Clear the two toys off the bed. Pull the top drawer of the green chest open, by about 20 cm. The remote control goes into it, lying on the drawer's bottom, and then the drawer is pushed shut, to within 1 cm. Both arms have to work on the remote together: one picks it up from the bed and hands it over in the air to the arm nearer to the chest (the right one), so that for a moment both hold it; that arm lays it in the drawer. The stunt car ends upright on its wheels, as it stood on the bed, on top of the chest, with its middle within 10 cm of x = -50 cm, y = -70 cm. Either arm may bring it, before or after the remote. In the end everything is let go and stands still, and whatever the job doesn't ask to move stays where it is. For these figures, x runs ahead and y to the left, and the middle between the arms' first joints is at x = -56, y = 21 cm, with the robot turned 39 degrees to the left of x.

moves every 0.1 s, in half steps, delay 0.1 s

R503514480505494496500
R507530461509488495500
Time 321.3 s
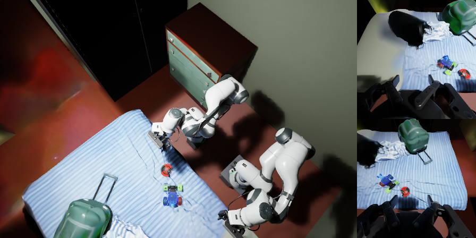C569 R464806315465588468433500575089e586761401 L565808200465588469431498573090e666762312

R514558422515476490500
R517580391520466486500
R519600363523456483500
R523614344525450480500
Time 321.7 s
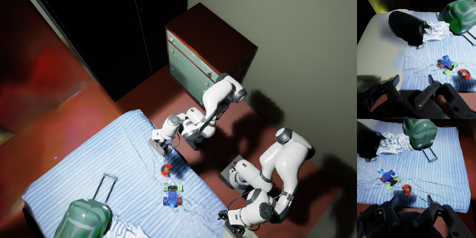C569 R468816304473592472424497565089e577754398 L565808200465588469431498573090e666762312

R526618335521446482500
R529620331517444483500
R534620334512444487500
R538622338508444488500
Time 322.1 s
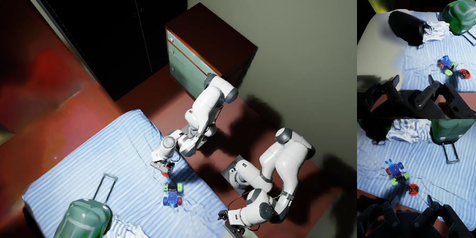C569 R473834282486596477409497542089e557741386 L565808200465588469431498573090e666762312

R544620343501444491500
R549620347498444494500
R546606365492450496500
R541594382491456499500
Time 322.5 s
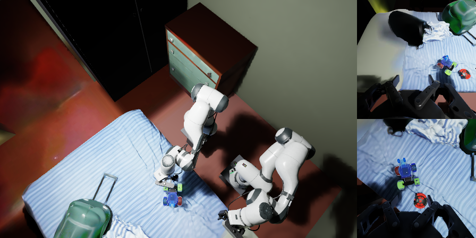C569 R482853260496597475401500515089e541735367 L565808200465588469431498573090e666762312

R528568410489468500500
R520548433491476499500
R509526456492484501500
R503512469494488500500
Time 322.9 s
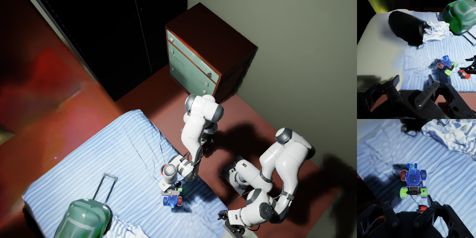C569 R487864249500596471400500499089e534735354 L565808200465588469431498573090e666762312

R499500479494494500500
R497496486496496500500
R496494489
R495494491
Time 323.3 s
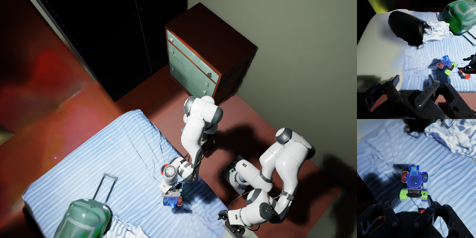C569 R487864248500596471400499498089e533735352 L565808200465588469431498573090e666762312

R495496491
R496496491
R497496493
R498498494
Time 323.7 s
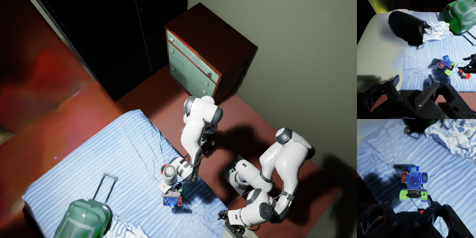C569 R487863248501595470400500497089e533735352 L565808200465588469431498573090e666762312

hold
hold
hold
hold
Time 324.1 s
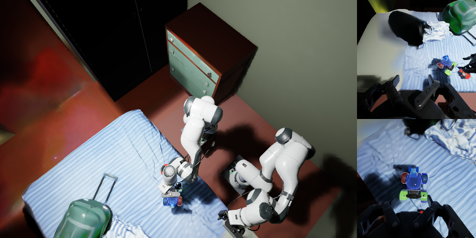C569 R487863247501595469400500497089e533735352 L565808200465588469431498573090e666762312

hold
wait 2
R504520492
R505542485
R506568476
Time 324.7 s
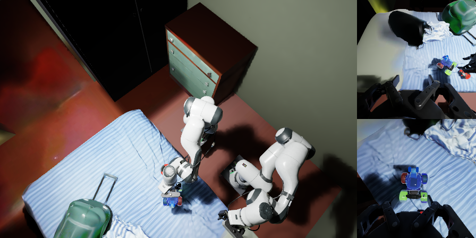C569 R487865246501595469400500497089e532736349 L565808200465588469431498573090e666762312

R507588472500502500500
R505590468
R503586469
R503578469
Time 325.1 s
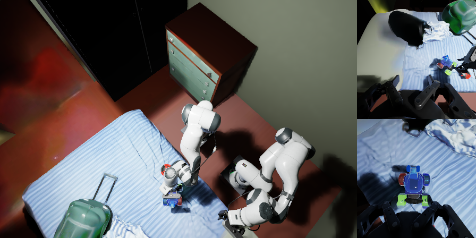C569 R487877243500595469400500498089e529739339 L565808200465588469431498573090e666762312

R503570469
R502558471
R504550475
R501534480
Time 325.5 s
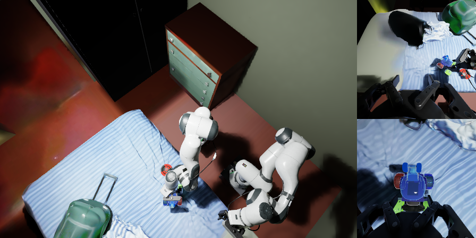C569 R488887240500595469400499498089e526743329 L565808200465588469431498573090e666762312

R500522487
R499508492
R500500496
R503494497
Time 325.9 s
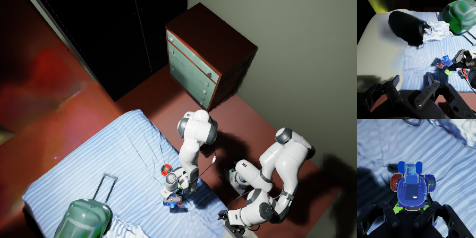C569 R487891239500595470400499498089e525745325 L565808200465588469431498573090e666762312

R505494496
R506494498
R506494498
R504496499
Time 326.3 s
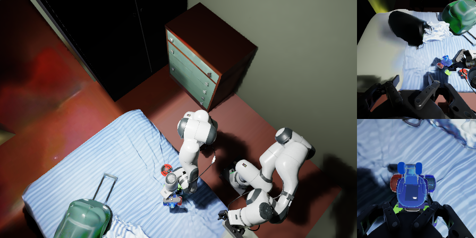C569 R488890238500595469400500498089e524745325 L565808200465588469431498573090e666762312

R503496501
R501496502
R501496502
R501496502500500500460
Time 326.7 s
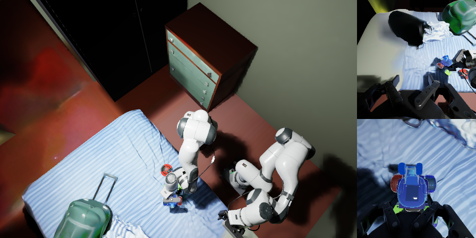C569 R488890238501595469400500498089e524745325 L565808200465588469431498573090e666762312

R501498502500500500460
R501498502500500500460
R503498501502500499460
R503498501500500500460
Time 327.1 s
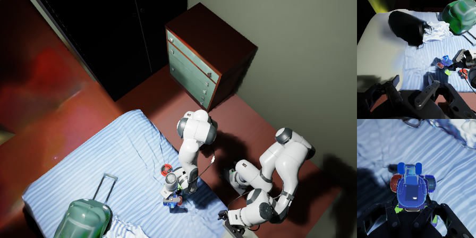C569 R488890238500595469400500498081e524745326 L565808200465588469431498573090e666762312

R503498501500500500460
R503474501
R503448501
R503400501
R501356504
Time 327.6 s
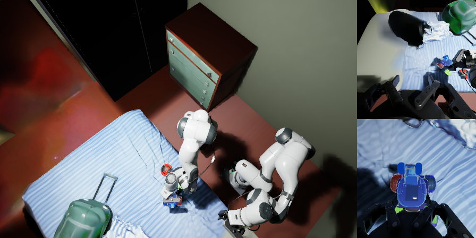C569 R487888238500595469400500498081e525743329 L565808200465588469431498573090e666762312

R491320522500510500490
R483302545500518500490
R458324588500536500490
R440352625500550500490
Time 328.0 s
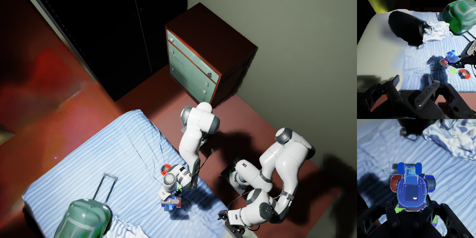C569 R483861241498595469400501508081e532737347 L565808200465588469431498573090e666762312

R420390656501562502490
R407416674501570502490
R403428680501574502490
R402430678499576503490
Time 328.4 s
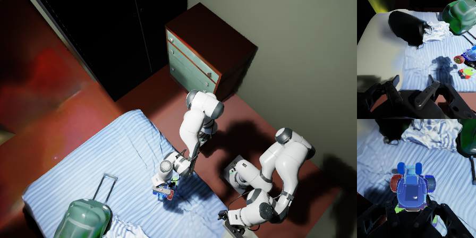C569 R471850260490595472407501537081e538735364 L565808200465588469431498573090e666762312

R403426673499576503490
R402422671500578504490
R406420670500578504490
R408420671500580506490
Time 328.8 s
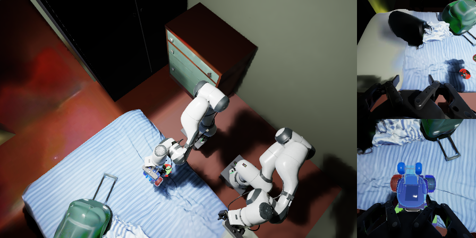C569 R455842285481596478428502569081e549736375 L565808200465588469431498573090e666762312

R416418675500582506490
R421418677502582506490
R431416680502584506490 L482510509501498497500
R436412682502586506490 L463522516503496497500
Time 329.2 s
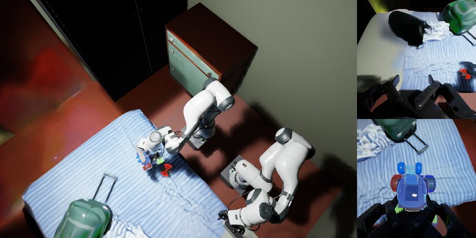C569 R442833314474596489467502594081e560739378 L564808200465589469431498573090e665760311

R443406684502588506490 L426542532508492493500
R448404686505590507490 L395558546510490492500
R458402689507590506490 L365576561514488491500
R466402690507590506490 L349588571515486488500
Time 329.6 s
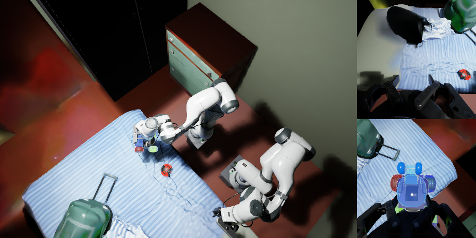C569 R436824338472596499505502600081e567740375 L554815206470591470429499570090e661756308

R479400689507590506490 L347596581517484487500
R489400692507590506490 L346596585517484489500
R502400694508590504490 L348592591517484489500
R511402695508590504490 L350590597516484492500
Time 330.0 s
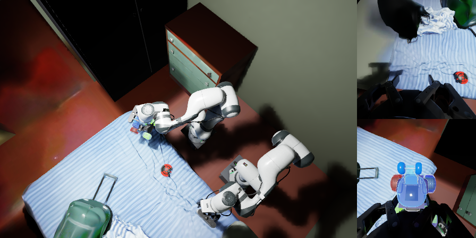C569 R435813365475596512547502588081e571741370 L534830219478594474424500564090e647745299

R524404696508592504490 L355590603516482492500
R532406695508592504490 L360592610515482494500
R544412697508592504490 L366594616515482494500
R550418697507592502490 L373594616513482495500
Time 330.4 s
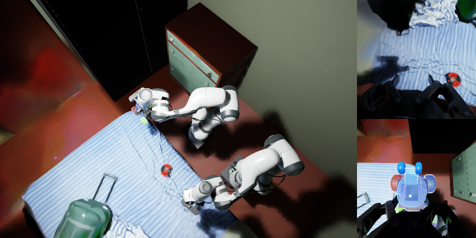C569 R440802391483596522581501559081e572741363 L515845236484596478419500558090e629738289

R558424696508594499490 L381594615511484494500
R565430696508594499490 L384594618509484495500
R570434694507594497490 L388594623509484496500
R574438692507592497490 L391596631510484498500
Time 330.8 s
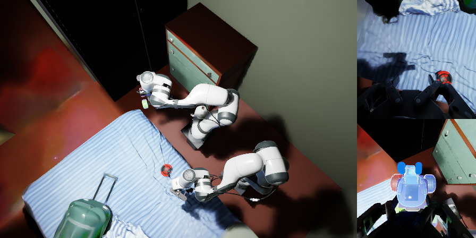C569 R454793420495596527599502512081e569740359 L499861257490597479414502551090e608737276

R584442691507592495490 L396598637513484500500
R590444688509590495490 L398600643513482500500
R598448683508588493490 L409600645512482498500
R603452677508586493490 L417598644509484496500
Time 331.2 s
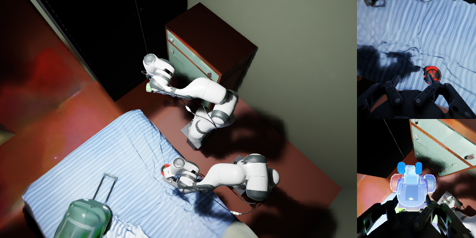C569 R467789441505596526597501475081e563738359 L488873275490598483411499545090e590742263

R593456657508576493490 L432582621505486496500
R584460637508566493490 L443566598499488498500
R562466607508550493490 L454542564497490499500
R544470584507538491490 L463524539494492500500
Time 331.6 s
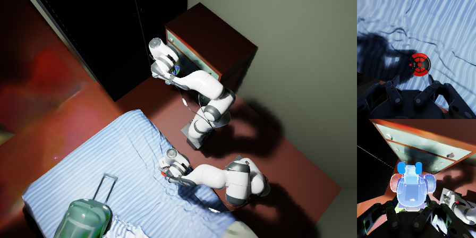C569 R480786459513597522584501445081e556736361 L481886294494599487409499541090e574751258

R529474562509528490490 L472508517494494502500
R520476548509522490490 L479500506494496502500
R514478537510516492490 L484496497494496502500
R512478532508512493490 L489494493494498502500
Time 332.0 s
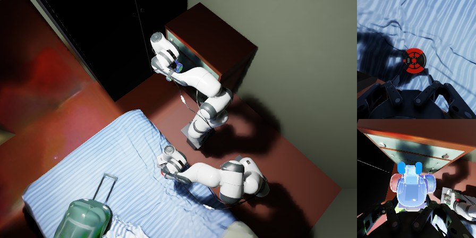C569 R483785464516597521579500438081e553736363 L479888298494599487408500539090e569755259

R511478530508510493490 L492496495494498502500
R511478530508510493490 L492496495494498502500
R511480530508508493490 L492496495494498502500
R508484527506506493490 L492496496494498502500
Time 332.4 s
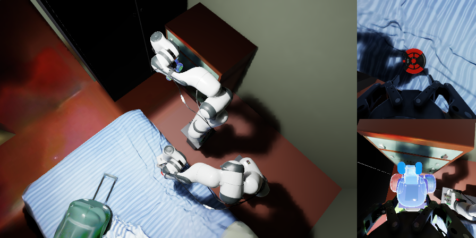C569 R484784465518596522577500437081e552735363 L478888297494599486408499539090e569755259

R503490518504504494490 L495496498
R500496511 L496498500
hold
hold
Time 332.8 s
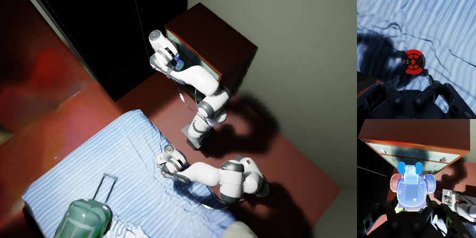C569 R484782468521595523576500435081e550735364 L478887297493598484408500538090e569755260

R500500496
R502498493
R502498493
R502498493
R500498496
R502500495
R502500495
R503500497
R503500497
R503500497
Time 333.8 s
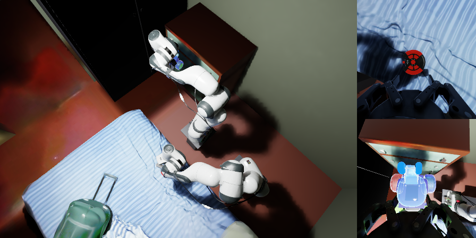C569 R484782468521595523576499435081e550735365 L477888297493598484408500538090e568755260

R503502497
R501504497
R501504497
R501506497
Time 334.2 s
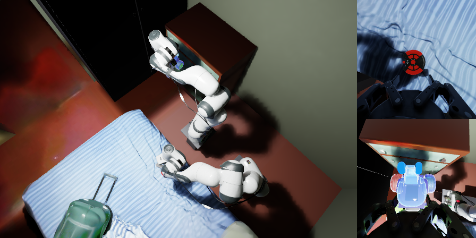C569 R484782467520595524576500435081e550735364 L477888297493598484408500538090e568755260

R502504499
R500504500
hold
hold
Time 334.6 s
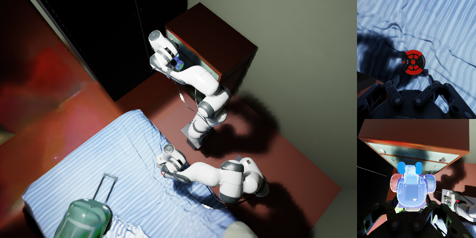C569 R485782467521595523576499435081e550735364 L477888297493598484408500538090e568755260

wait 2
R515500518 L504522499
R533500532 L505546496500498500500
R566500561501502502490 L507562495
R589500584 L506572498
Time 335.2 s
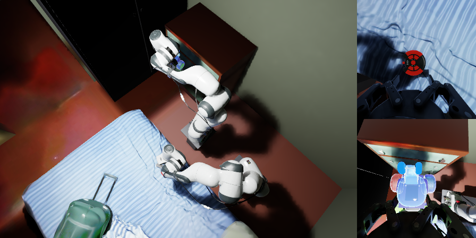C569 R488783470521595523575499434081e551735365 L478891296493598483408500538090e567757259

R615500608 L504570500
R632498624 L501562504
R639496632500500500490 L496552501
R637492639 L493544498
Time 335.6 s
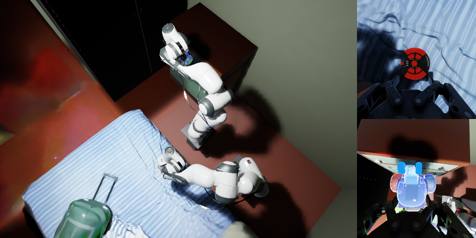C569 R511784487519596523575501433081e553736367 L479901295494599484407501538090e563761258

R633490644 L488532492
R627490651 L486524486
R621492653500502496490 L484514480
R620492656 L485508478
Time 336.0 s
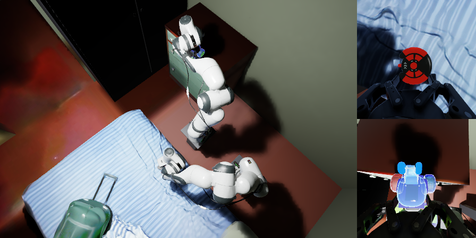C569 R531784502518596523574502433081e549736373 L478905294494599484407501537090e561763258

R620490656500504494490 L486504480
R621488658500504494490 L489502483
R603488645501502491490 L491502488
R589488635500500489490 L495502491
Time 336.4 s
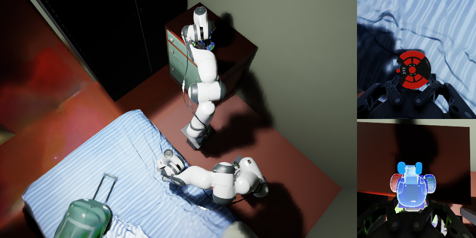C569 R551784519517596522572503431081e538738385 L477905291494598483407500536090e560764258

R562496614500498489490 L496504495
R543502593499498492490 L497504497
R529512572498498494490 L499504496
R522518558 L499504496
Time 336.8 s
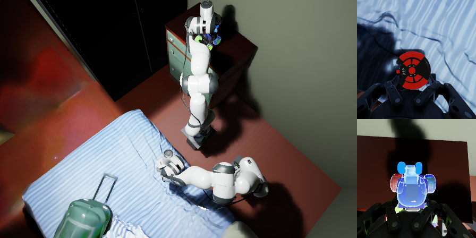C569 R561785531521595523571501430081e530743398 L476905291494598483407500536090e560764258

R516530548 L499504496
R512540543
R505546537 L500502500500500500460
R501550536 L502500499500500500460
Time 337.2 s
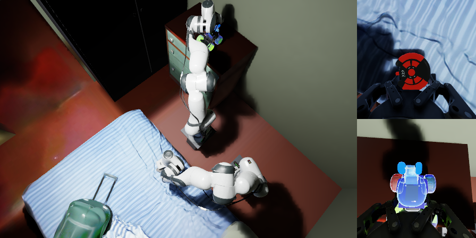C569 R564788534523595521571498430081e529745403 L476905290493598484407500537089e560764257

R497546533503494501490 L500498500500500500460
R496542529503494503490 L500496500
R495532526501494504490 L502476499
R493522522501494504490 L500454500
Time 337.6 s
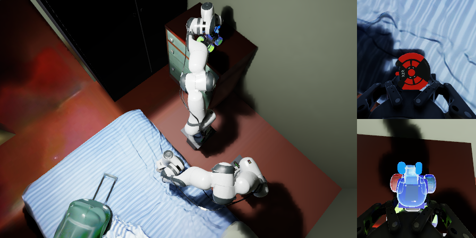C569 R565793535523595521571498430081e528746404 L476905290493598484407500537089e561763257

R491514522501494504490 L502422499
R491512522503494503490 L504390500
R491512522503494503490 L509372495
R491512522501496504490 L515368490
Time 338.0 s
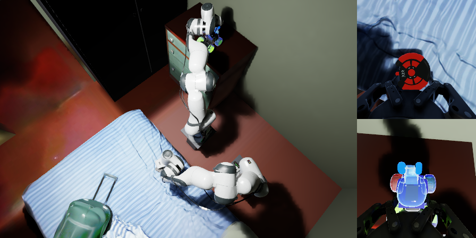C569 R565793536523595521571498430081e528746404 L473896292492599486408498538089e564760258

R494510519501496504514 L523390487494496496490
R499506515501498502508 L528414489496496495490
R505500513500500500508 L531444493498496494490
R503496507500500500505 L532464494500498494490
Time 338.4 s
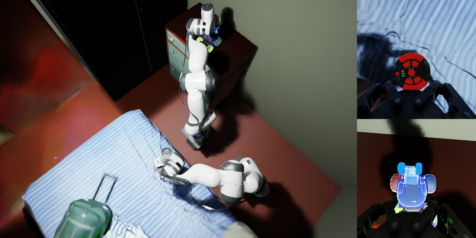C569 R564794537521595523573501431089e528747404 L472883291491598484407498538089e570754259

R492480495 L529478493500498494490
R483466483 L528482494500498494490
R468432465 L526484495500496496490
R457400448 L525482497
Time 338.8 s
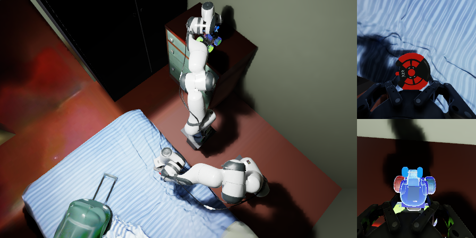C569 R563789538521594525573502432088e528746404 L473882291491598484408498538089e571753260

R448394419493502498500 L525482497
R451398397493504494500 L525482497
R460440364493506488500 L521482494
R463484339493506486500 L515484494
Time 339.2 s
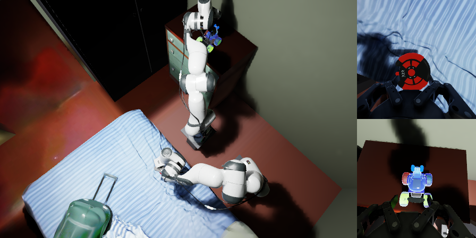C569 R555770528528593526573497432088e532742394 L475881291493599485407499537089e572752260

R461532312490504485500 L509490495
R456566292491502486500 L504496499
R451582283491498486500
R450582280494494485500 L497504503
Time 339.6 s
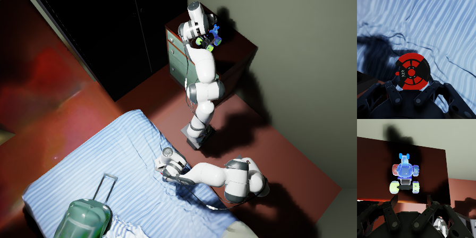C569 R550775502538590520570485430088e547737375 L477879290493598484407500537089e574751260

R462592290498494477500 L496506501
R477602301500496472500 L494504502
R496634331502498465492 L494504502
R514656356502500461492 L494504502
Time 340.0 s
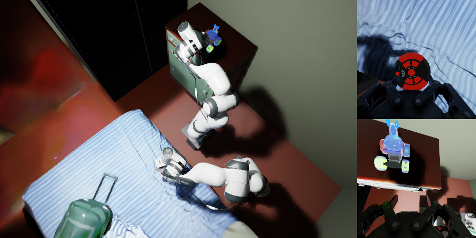C569 R543786479546587518570477432088e561738361 L477879290493598484407500537089e574751260

R531674394504500458487 L494504502
R540680425504500460495 L494504502
R541662455506500466491 L494504502
R540640470506500470500 L494504502
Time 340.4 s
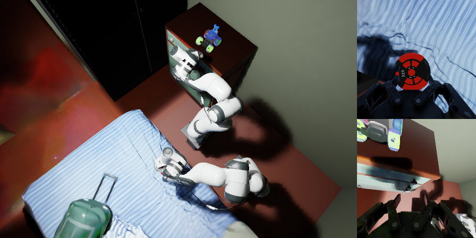C569 R545812466561578517565464433075e566739355 L477879290493598484407500537089e574751260

R534600483506500476495 L494504502
R529572493505500479500 L494504502
R524542502504502483500 L494502502
R521526505506502487500 L496500501
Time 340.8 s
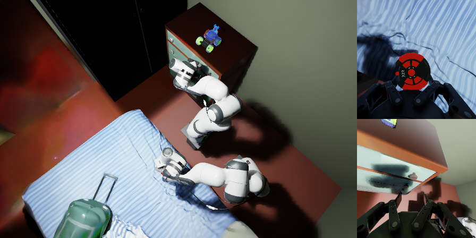C569 R547827463566573517562458434070e565739356 L476880290494599484407500537089e574751260

R519512506507502489500
R519506506507502491500
R519502506507500491500
R519502506507500491500
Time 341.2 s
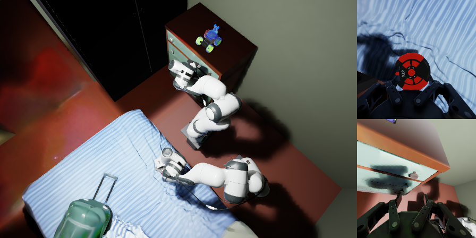C569 R547827463567572517562458434070e563738357 L476880290494599485407500537089e573751260

R518502504507500491500
R518504504506502493500
R515504501504502494500
R511502500
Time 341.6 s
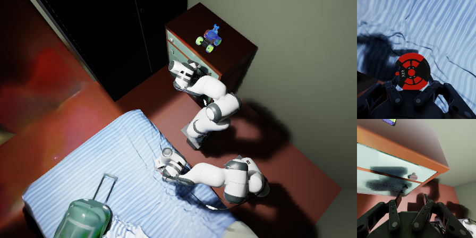C569 R549828464569570518561458433070e563738357 L476880290494599485407500537089e573751260

R504500500
hold
hold
hold
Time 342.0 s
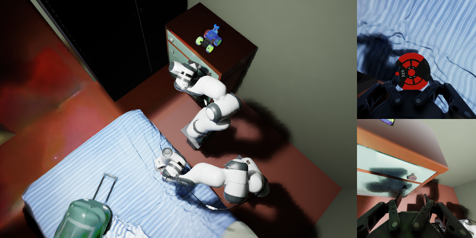C569 R550828464570569518560458432070e563738357 L476880290494599485407500537089e573751260

R518506515 L493492505496510501490
R538514528 L489486511496520501490
R558522540500500500494 L479474518493534505490
R568526545498500501494 L471466526492544507490
R563524543497498499494 L467458527491552510490
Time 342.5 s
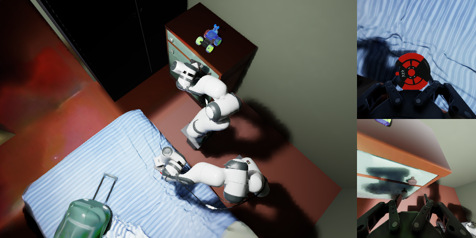C569 R557830468570569519560459431064e563738358 L474878293491599485413500549089e573751261

R553518540 L466454528490554512490
R543512535 L466452523490554514490
R539508535 L467452521489554515490
R531500531 L467452521489554517490
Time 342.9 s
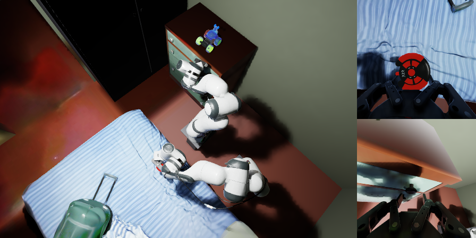C569 R564834473570569519560459431064e562738360 L469873299483598487429497571089e574750262

R522496526 L469454520489554517490
R514492520 L471454519491554516490
R506492515 L474456516491554516490
R504492511 L474456516492554518490
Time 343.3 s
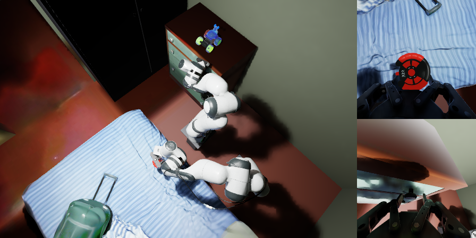C569 R567835475570569519560459431064e561737361 L463866304472595491455495589089e576749262

R502492512 L476458515490554519490
R504492509 L478460517490552519490
R504492509 L481460518493552520490
R504492509 L482458520493552520490
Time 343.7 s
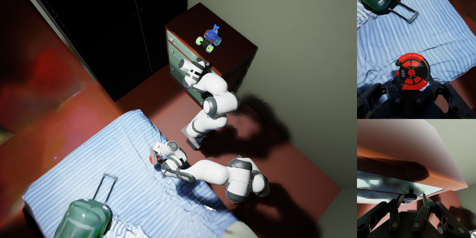C569 R567834475570569519560458432064e561737361 L458861308463593498478494597089e577749261

R502494506 L484458519493552522490
R501498504498500501460 L483458517493552522490
R501502502498502501460 L484460519493552522490
R499504498499502503460 L482460522495552521490
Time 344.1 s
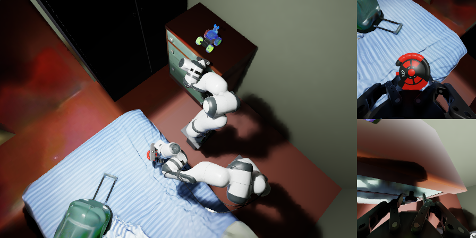C569 R568833477570569519560457432046e560737361 L454856312455589508505494600089e578748259

R497504497499502503460 L481462524495552521490
R503500490498504501461 L480464527498550522490
R502500489498504501461 L480470531501548521490
R486500475498504501461 L483478528504540516490
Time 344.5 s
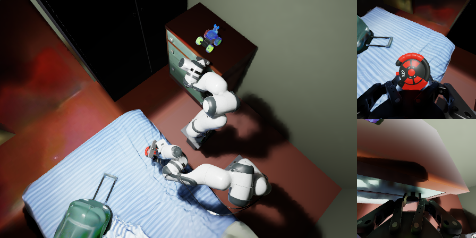C569 R567833477569569520561458433038e560737362 L451849315449584517530499595089e578749255

R471500464 L486486525504532511490
R446500441 L488490519505522509490
R422502418 L489490517505514507490
R398502397 L490490514504508505490
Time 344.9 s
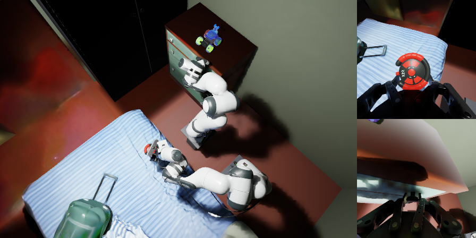C569 R565833475570569519560457433038e560737361 L450848317448582524543500590089e577750252

R384502385 L492490512504504505490
R379502381 L493490509504504505490
R379502381503500507490 L492490507
R382502384504498509490 L493492505
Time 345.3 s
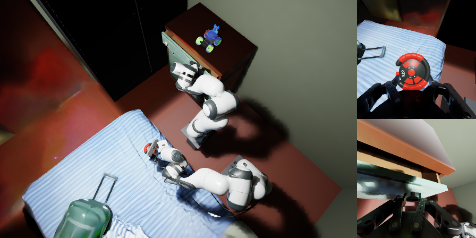C569 R549833461572567517558455432038e560737359 L450847318448581525544500590089e576751251

R384502385504498509490 L493494505
R394502394504498509490 L494498502
R404502404504498509490 L497500503
R423502420504498509490
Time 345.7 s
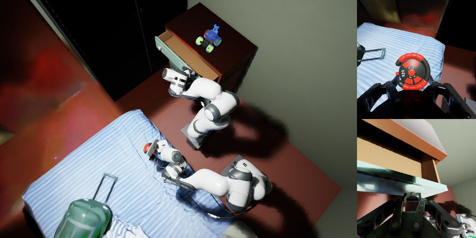C569 R537833451572567517558455432038e560737358 L449847318447581527545500589089e576751250

R437502434504498509490
R455502448504498509490
R466502459504498509490
R475502467504498509490
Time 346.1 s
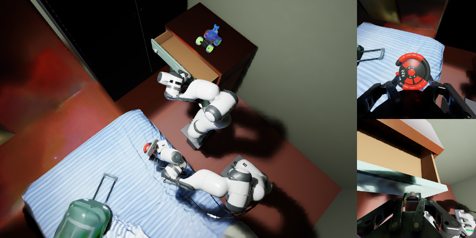C569 R532833446572567517558455432038e560737358 L449847318447580527546499589089e576752249

R478502470504498509490
R481502471504498509490
R481502471504498509490
R481502471504498509490
R481502473504498509490
R485502476503500507531
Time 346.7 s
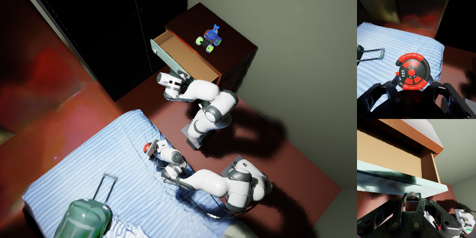C569 R530833444571568518559456433038e561738358 L449847318447580527545499589089e576752249

R493502481500500506531
R502502489500502504531
R510500498500502500524
R515498507501502497511
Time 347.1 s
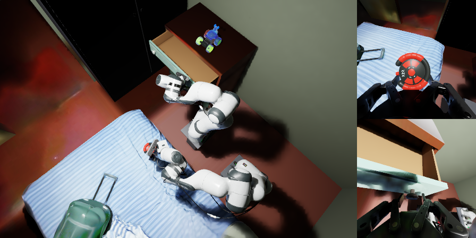C569 R527834440568571519562459433069e564738357 L449847318447580527545499589089e576752249

R516498509
R515498511
R515498511
R515498511
R513498512
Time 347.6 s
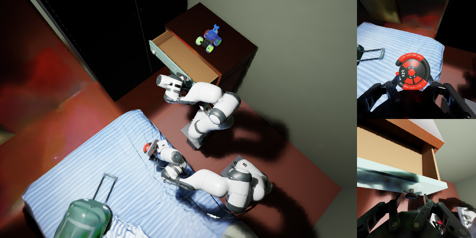C569 R527834440568571519561459433069e565739356 L449847318447580527545499589089e576752249

R511498511
R506498511
R504498509
R501500508 L502504499
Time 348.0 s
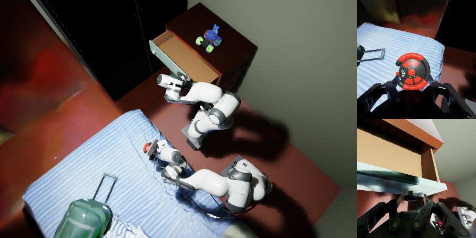C569 R529834441568570519561459432069e564739356 L449846318447580527545500589089e576752249

R500500506 L502504499
R500500504 L502504499
hold
R497498503
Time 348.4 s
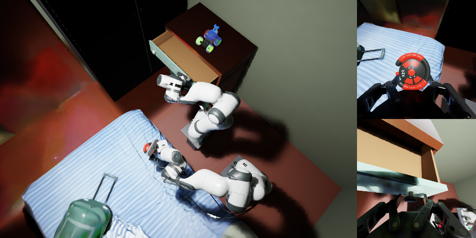C569 R529834441570569519560458432069e564738356 L449847318447580527545500589089e576752249

R497496503
R497496503
R497496503
hold
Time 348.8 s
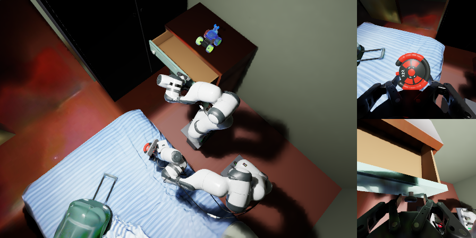C569 R529834442570569519560458432069e563738356 L449847318447581527545500589089e576752250

hold
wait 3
R479496484
R458490469
R423480441497502499500
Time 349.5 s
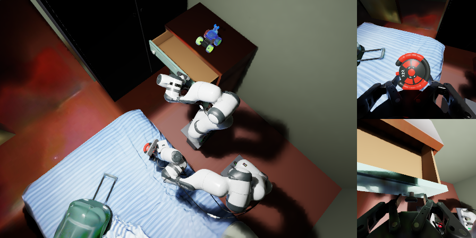C569 R528833442569569520561458433069e563738357 L449847318447581527545500589089e576752250

R392472417
R360474399490506495500
R339480394482508492500
R328490394474510488505
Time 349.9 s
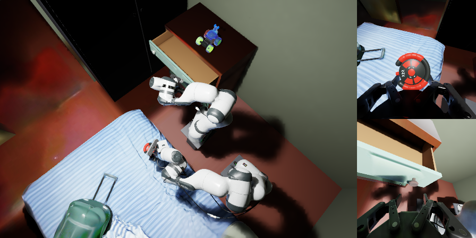C569 R507829428569571517562454436069e553736361 L449847318447581527545500589089e576752250

R321496398468510484505
R320502396466512483507
R321502392465512481500
R329500380464512484500
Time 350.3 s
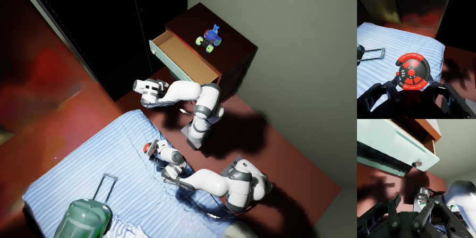C569 R485829415573568506558443443076e534735367 L449847318447581527545500589089e576752250

R336498369464510484500
R349494354465510485500
R358490344467508487500
R372488334467508487500
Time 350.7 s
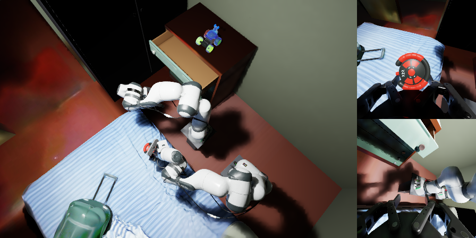C569 R463830396577563492553429453076e511740370 L449847318447581527545500589089e576752250

R380488327470508488500
R390488321470508488500
R398488318472508487500
R405488314472508487500
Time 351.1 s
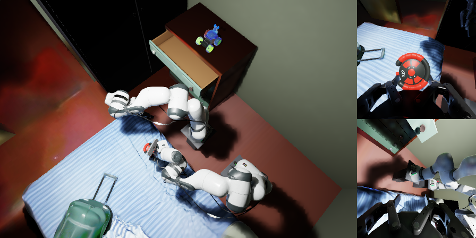C569 R446830371580557481548421463076e496747369 L449847318447581527545500589089e576752250

R408486312474508486500
R416486320474506488500
R420486331476506488500
R441490353479506489500
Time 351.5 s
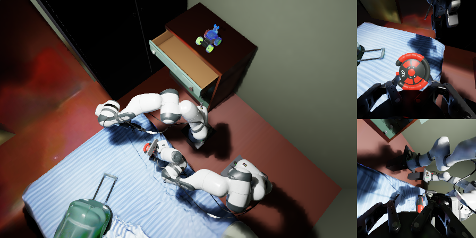C569 R434831345582551473544414473076e484756366 L449847318447581527545500589089e576752250

R461492374481506490500
R497502396486506492500
R528508408489504493500
R555514424492506495500
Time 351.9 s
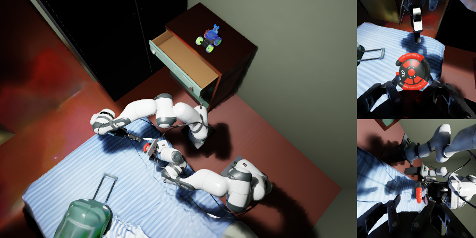C569 R430833330584546470541411479076e478761362 L449847318447581527545500589089e576752250

R575520431495506498500
R581518444497508497500
R581510453497508499500
R567496462496508501500
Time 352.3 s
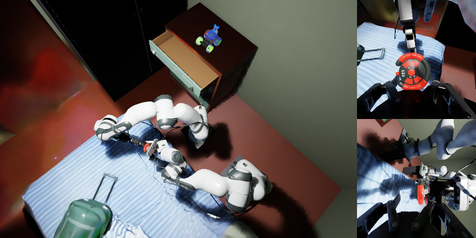C569 R438840324585543470539410480076e481759360 L449847318447581527545500589089e576752250

R552490468495508504500
R537484473495508504500
R528482477495508504500
R521482477494508502500
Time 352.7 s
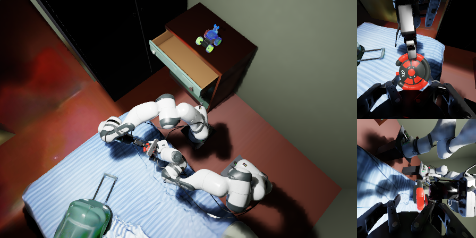C569 R441840323585544470539410479076e483757360 L449847318447581527545500589089e576752250

R519482476494506502500
R519484476494506502500
R517484477494506502500
R519486482496506501460
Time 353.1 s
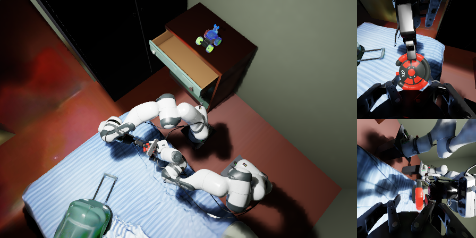C569 R442839321584544468539410480076e485755360 L449847318447581527545500589089e576752250

R519490489498504501460
R515496494500502500460
R507500497500502500460
R502502499500502500460
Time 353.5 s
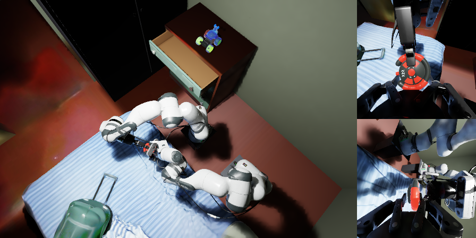C569 R444838320583545467540411480036e487753360 L449847318448581526545500589089e576752250

R500506500501500497463 L498496501
R500506500501500497464 L498496501
R498506501501500497464 L498496501
R498504501 L498496501
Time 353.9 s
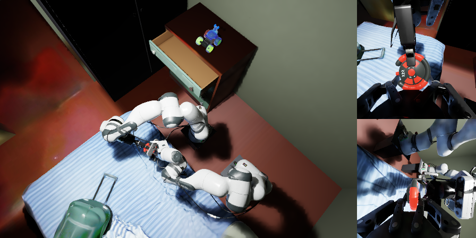C569 R444838320583544467540410480036e488753360 L449848318448581526545500589089e576752250

R498504501 L498496501
R498504501 L498496501
R498504501 L498496501
R498504501 L498496501
R498504501 L498494501
R498504501 L498494501
R498504501 L496494501
L496494501
L496492500
L496492500
R496500500 L496492500500500500514
R494500500 L496492500
R494500500 L496492500
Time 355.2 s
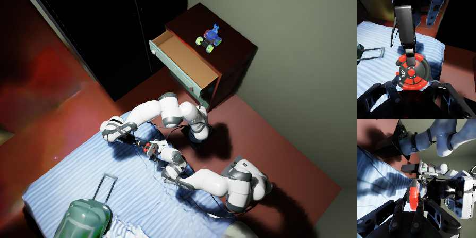C569 R444838320583544467539410480036e487753360 L449848318448581527545499590089e576752250

R492498501 L496492500
R472488511 L497496499
R453478518
R429462539
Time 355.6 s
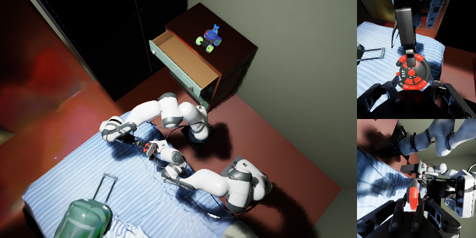C569 R443837320584543467538410479036e485755360 L448846318447580527544499590090e576751250

R410452557 L505510496
R425446590499502509490 L512524493
R459434618501500508490 L515528494
R508422647501498508490 L515526499
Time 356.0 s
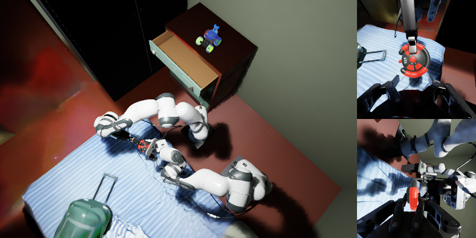C569 R433831331582544464538410477036e482757364 L448845318447580526545500590090e576751250

R542414664502496510490 L511520500
R566404672501496515490 L506514500
R580398673501498515490 L502506499
R592396671500498517490 L498502501
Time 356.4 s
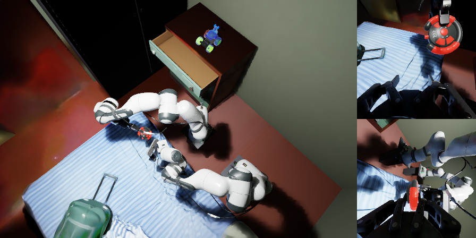C569 R436822354581547465540412475036e486754369 L449847318448581526545500589090e576751250

R599400668499498515490 L497500503
R603408666499498515490 L497498503
R604414664500498513490 L497498503
R607422661500498513490 L497498503
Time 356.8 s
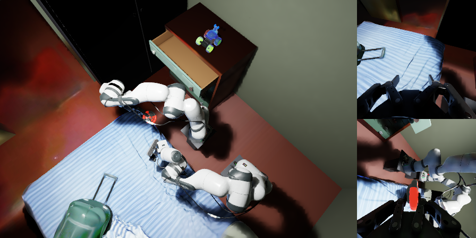C569 R446810380577553464545415472036e496748374 L449847317448581526545500589090e576751250

R609426660499498513490 L497498503
R613432659499496513490 L497498503
R617436657498496511490 L497498503
R620442656498498511490 L497498503
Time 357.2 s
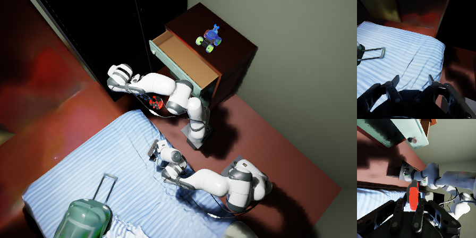C569 R459803406574557464549418470036e503745379 L449847318448581526545500589090e576751250

R623446652498498511490 L497500503
R625452652500498513490
R623456652501496515490
R621464653502496516490
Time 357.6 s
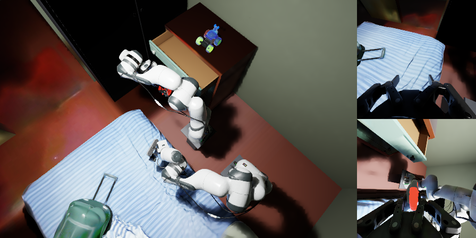C569 R476799430571560463551420468036e508743383 L449847318448581526545500589090e576751250

R621468651502496516490
R623472652501496515490
R625474652503496514490
R624478654502496512490
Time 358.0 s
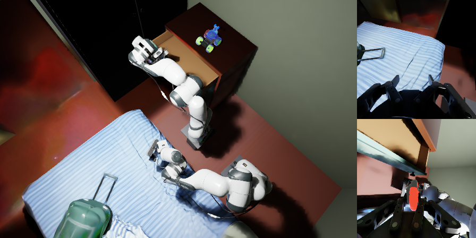C569 R493797453566565463555424466036e512743388 L449847318448581526545500589090e576751250

R621480658502496510490
R614484651501496508490
R608486645500496506490
R600506618501496504490
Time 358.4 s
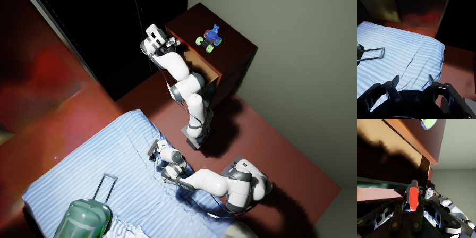C569 R510798474561570462559428463036e513746395 L449847318448581527545500589090e576752250

R595524593501494502490
R585550556500492500490
R580566526498492501490
R577576501498492501490
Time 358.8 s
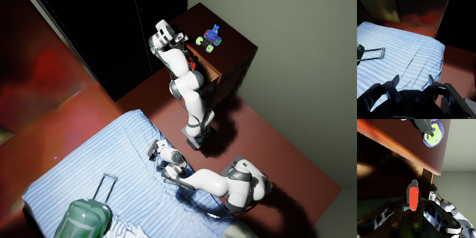C569 R522807487560571463559429461036e512749402 L449847318448581527545500589090e576752250

R576582486498492501490
R567564479498492501490
R557546476501492502490
R543526478501492504490
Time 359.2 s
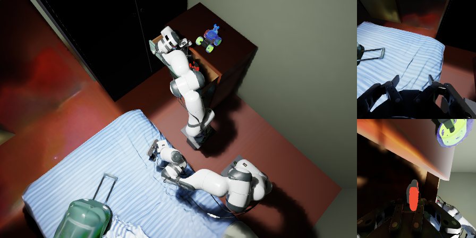C569 R530823487561569461558428463036e513749402 L449847318448581527545500589090e576752250

R535514480504492505490
R530508482504492505490
R528508483503494503490
R525510486501494504490
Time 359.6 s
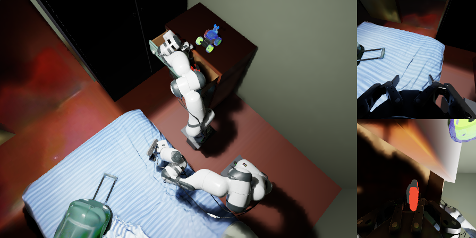C569 R532828486561570462559428463036e514749402 L449847318448581527545500589090e576752250

R523512487501494504490
R522508490501494504490
R520504490503494503490
R516494492503494503490
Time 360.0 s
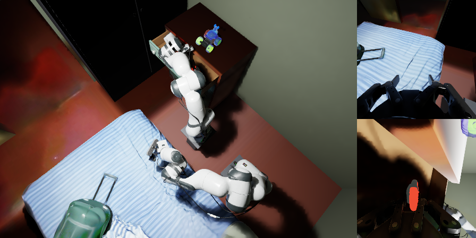C569 R533832485561569462559428464036e514748402 L449847318448581527545500589090e576752250

R514490493501494504490
R514490493501494504490
R514490493501494504490
R514490493501494504540
R513490495501494504540
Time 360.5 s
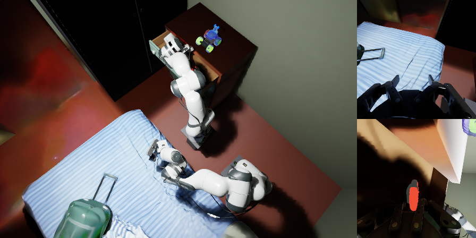C569 R533832485561570462559428463040e515748401 L449847318448581527545500589090e576752250

R513490495501494504540
R511488494501494502540
R505486496501496502532
R497488499500496500519
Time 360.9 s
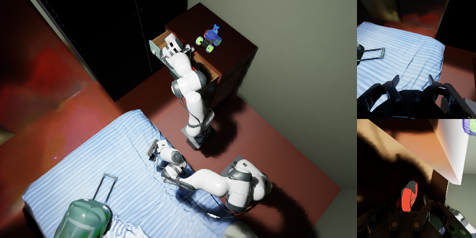C569 R535832485561571464561429464085e516747400 L449847318448581527545500589090e576752250

R480488516500498500506
R466490530
R455478540504500499500
R447466546506500498500
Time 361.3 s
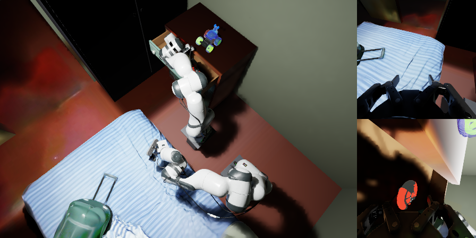C569 R532829486561572467563431463089e516746398 L449847318448581527545500589090e576752250

R448440539513500495500
R450420527519502495500
R456400514525502493500
R463386503529504493500
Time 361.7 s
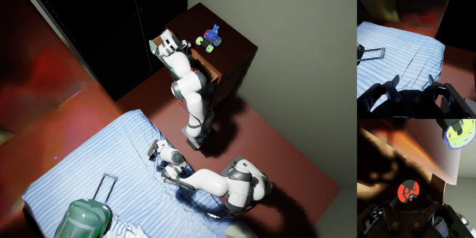C569 R525819491562575477563434458089e517745395 L449847318448581527545500589090e576752250

R472398493526504495500
R479416491520504497500
R486444492514506497500
R492466495509506496500
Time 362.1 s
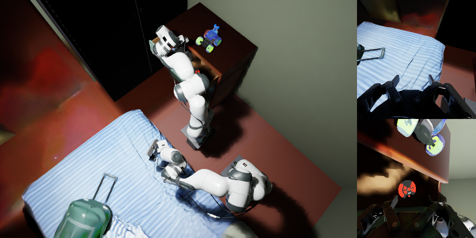C569 R522806490562577486564440452089e520742391 L449847318448581527545500589090e576752250

R494486496504508494500
R497494497502508493500
R497498497500506494500
R497498497500506494500
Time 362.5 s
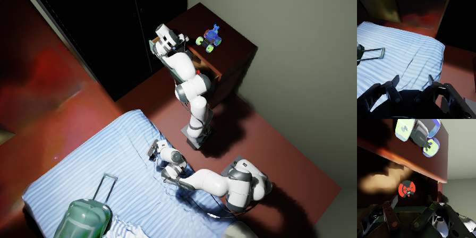C569 R522805490562578487564441451089e521741389 L449847318448581527545500589090e576752250

R497498497500506494500
R495496498500506494500
R495498498500506496500
R494498502
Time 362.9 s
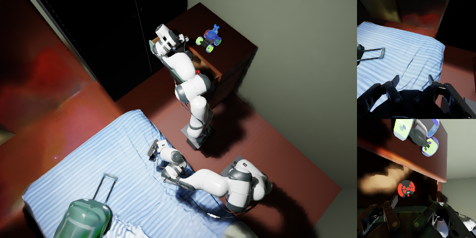C569 R522805489562577486562440450089e521741389 L449847318448581527545500589090e576752250

R496498506
R496498508
R496498508
R498498507
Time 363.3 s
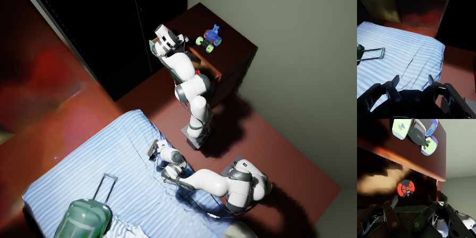C569 R522805489563576485561439449089e520741390 L449847318448581527545500589090e576752250

R500498504
hold
hold
hold
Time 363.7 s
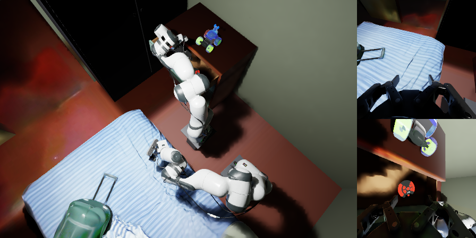C569 R522805490564576485561439449089e519742390 L449847318448581527545500589090e576752250

hold
hold
hold
R497502499
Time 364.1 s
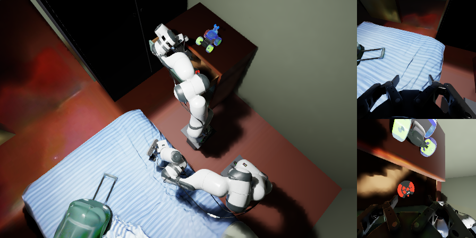C569 R522805490564576485561439449089e519742390 L449847318448581527545500589090e576752250

R497502499
R497502499
R480502486509498501500
R465502475517496500500
R438504453536494499500
R418502435552490497500
R401504413565488497500
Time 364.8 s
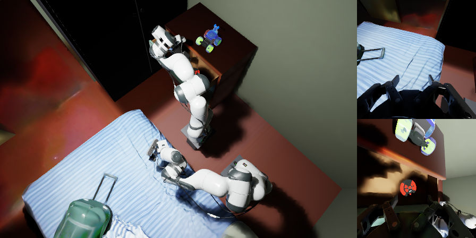C569 R512804486567575497559445440089e523739385 L449847318448581527545500589090e576752250

R395506396573484500500
R409520404567484503500
R427532419561484503500
R461566448546488504500
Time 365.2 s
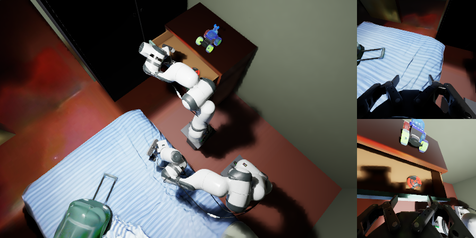C569 R497804474568570521561462430089e530736376 L449847318448581527545500589090e576752250

R486594473536492504500
R509616495520494503500
R522626507512494504500
R524604512508496504500
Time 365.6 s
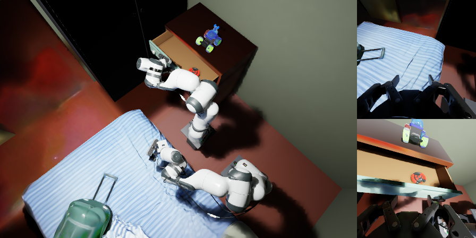C569 R495820471567567532563471428089e533735373 L449847318448581527545500589090e576752250

R526584518507496502500
R526556522507498502500
R522540526507498502500
R526526529505498502500
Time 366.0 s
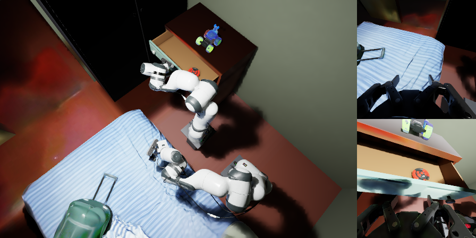C569 R499828473567567532563472428089e533735374 L449847318448581527545500589090e576752250

R526518531505498502500
R529514532505498502500
R529512532505496502500
R535512536503494501500
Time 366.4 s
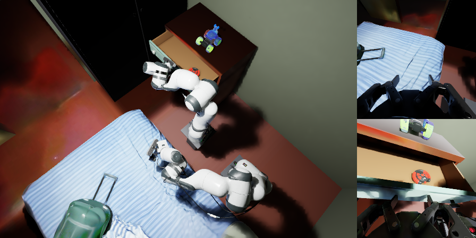C569 R502829477567567532562473427089e533735375 L449847318448581527545500589090e576752250

R546512543503494501500
R564510557
R580510570
R594510580
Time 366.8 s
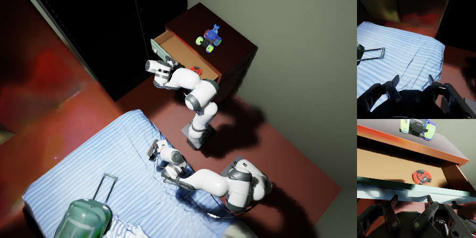C569 R508829482566568532563473427089e534736376 L449847318448581527545500589090e576752250

R601510586
R603510587
R601508586
R598508585
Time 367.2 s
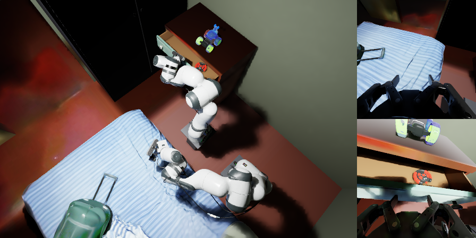C569 R521829493565569533564475427089e535736377 L449847318448581527545500589090e576752250

R595506588
R581504581
R570504572502496495500
R554502559502496495500
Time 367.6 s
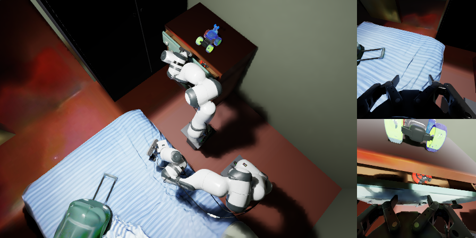C569 R533830503565569533564475427089e535736380 L449847318448581527545500589090e576752250

R542502548502496495500
R535502542
R533502541
R529504538
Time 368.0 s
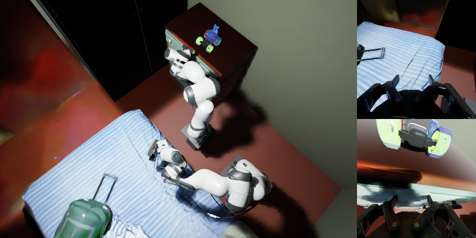C569 R538830508565568533563474427089e533737382 L449847318448581527545500589090e576752250

R529502536
R522502530
R515502524
R510502520
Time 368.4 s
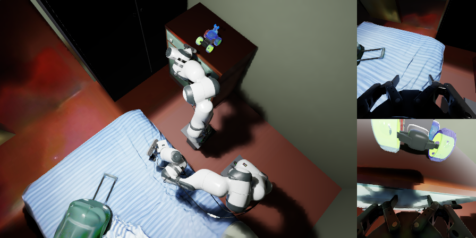C569 R541830510566568533563474427089e533737383 L449847318448581527545500589090e576752250

R507502519
R508502516
R505500513
R503500507
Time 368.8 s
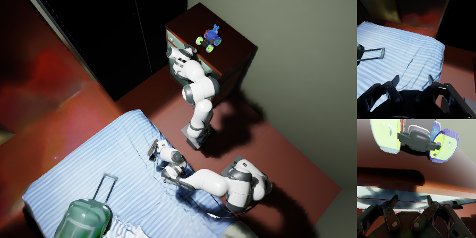C569 R541830511566568534564474428089e532737384 L449847318448581527545500589090e576752250

R503498507
R503498507
R503498507
R503498507
R503498507
R503498507
R505498507
R505498507
R505498507
R489492493
R474484482
R448472458
R423460433
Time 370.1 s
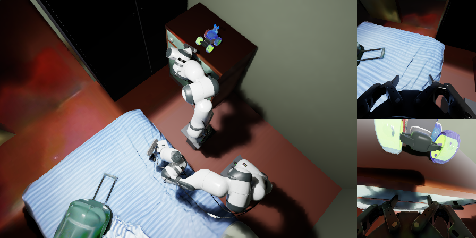C569 R540830512566567535565473429089e532737383 L449847318448581527545500589090e576752250

R412456413
R410452401
R430460409500504506500
R450470418498504507500
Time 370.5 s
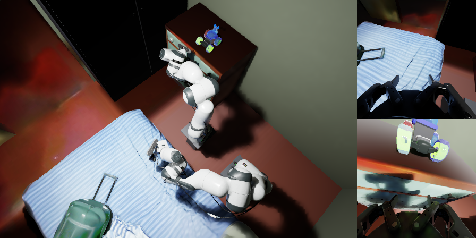C569 R528824505567564536565472429089e533737381 L449847318448581527545500589090e576752250

R469484428498504507500
R480494435496506508500
R485500442496506508500
R487502443496506508500
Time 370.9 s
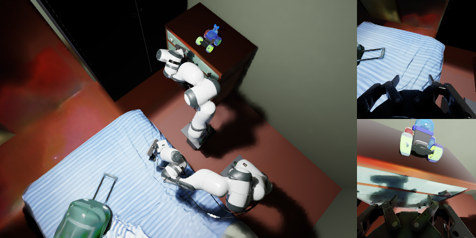C569 R525821503567564537565473429089e534736379 L449847318448581527545500589090e576752250

R488502445496506508500
R488502445496506508500
R486504445497504510500
R486504445497504510500
R486502452497504510500
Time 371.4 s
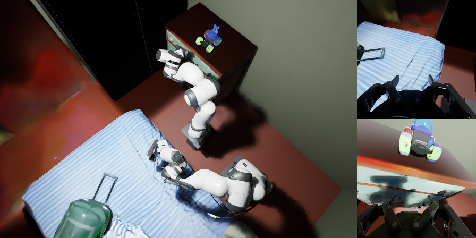C569 R525822501568564536564472428089e535736378 L449847318448581527545500589090e576752250

R493498464498502507500
R497496482500502506500
R502496495
hold
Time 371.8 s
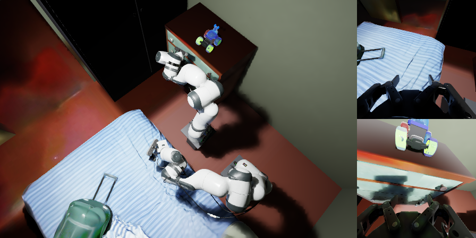C569 R524821495566567535564474428089e539735376 L449847318448581527545500589090e576752250

R502500506
R501502508
R501502508
R501502508
R501502508
R501502508
R501502508
R501502508
R498502507
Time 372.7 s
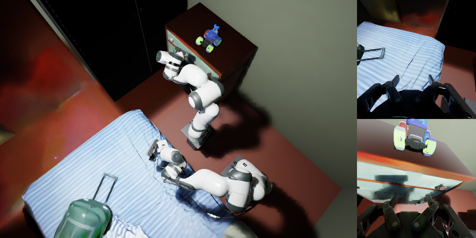C569 R524821495565567534564475428089e539735376 L449847318448581527545500589090e576752250

R498500507
R496498508
R498496507
R498498505
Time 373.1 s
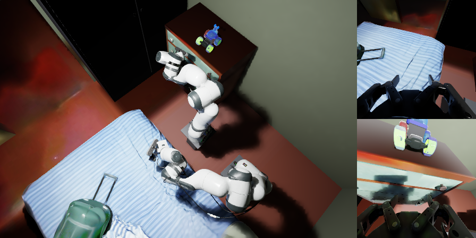C569 R524821496566567534564474428089e539735376 L449847318448581527545500589090e576752250

hold
hold
hold
hold
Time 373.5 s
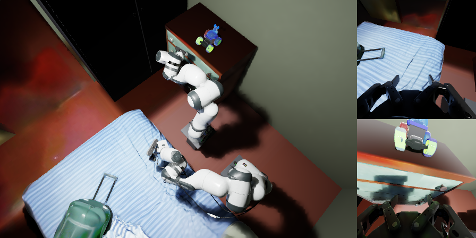C569 R524821496566567534564474427089e538735376 L449847318448581527545500589090e576752250

hold
hold
hold
hold
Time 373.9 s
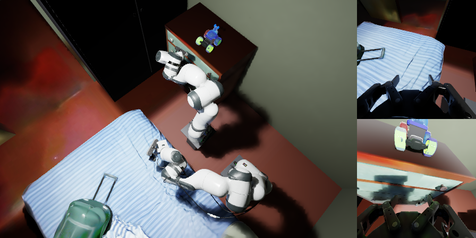C569 R524821496566567534564474427089e538735376 L449847318448581526545500589090e576752250

hold
hold
hold
hold
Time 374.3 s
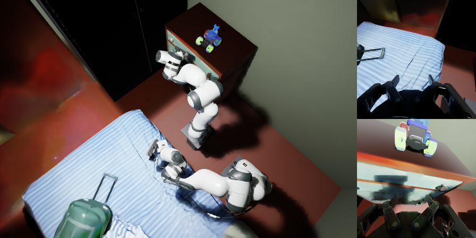C569 R524821496566567535564475427089e538735376 L449847318448581526545500589090e576752250

hold
hold
hold
hold
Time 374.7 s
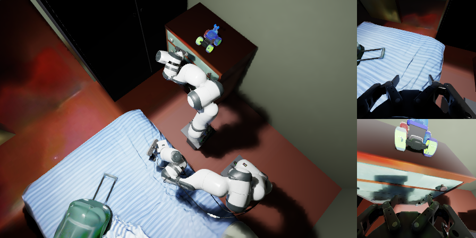C569 R524821496566567535564475427089e538735376 L449847318448581526545500589090e576752250

done
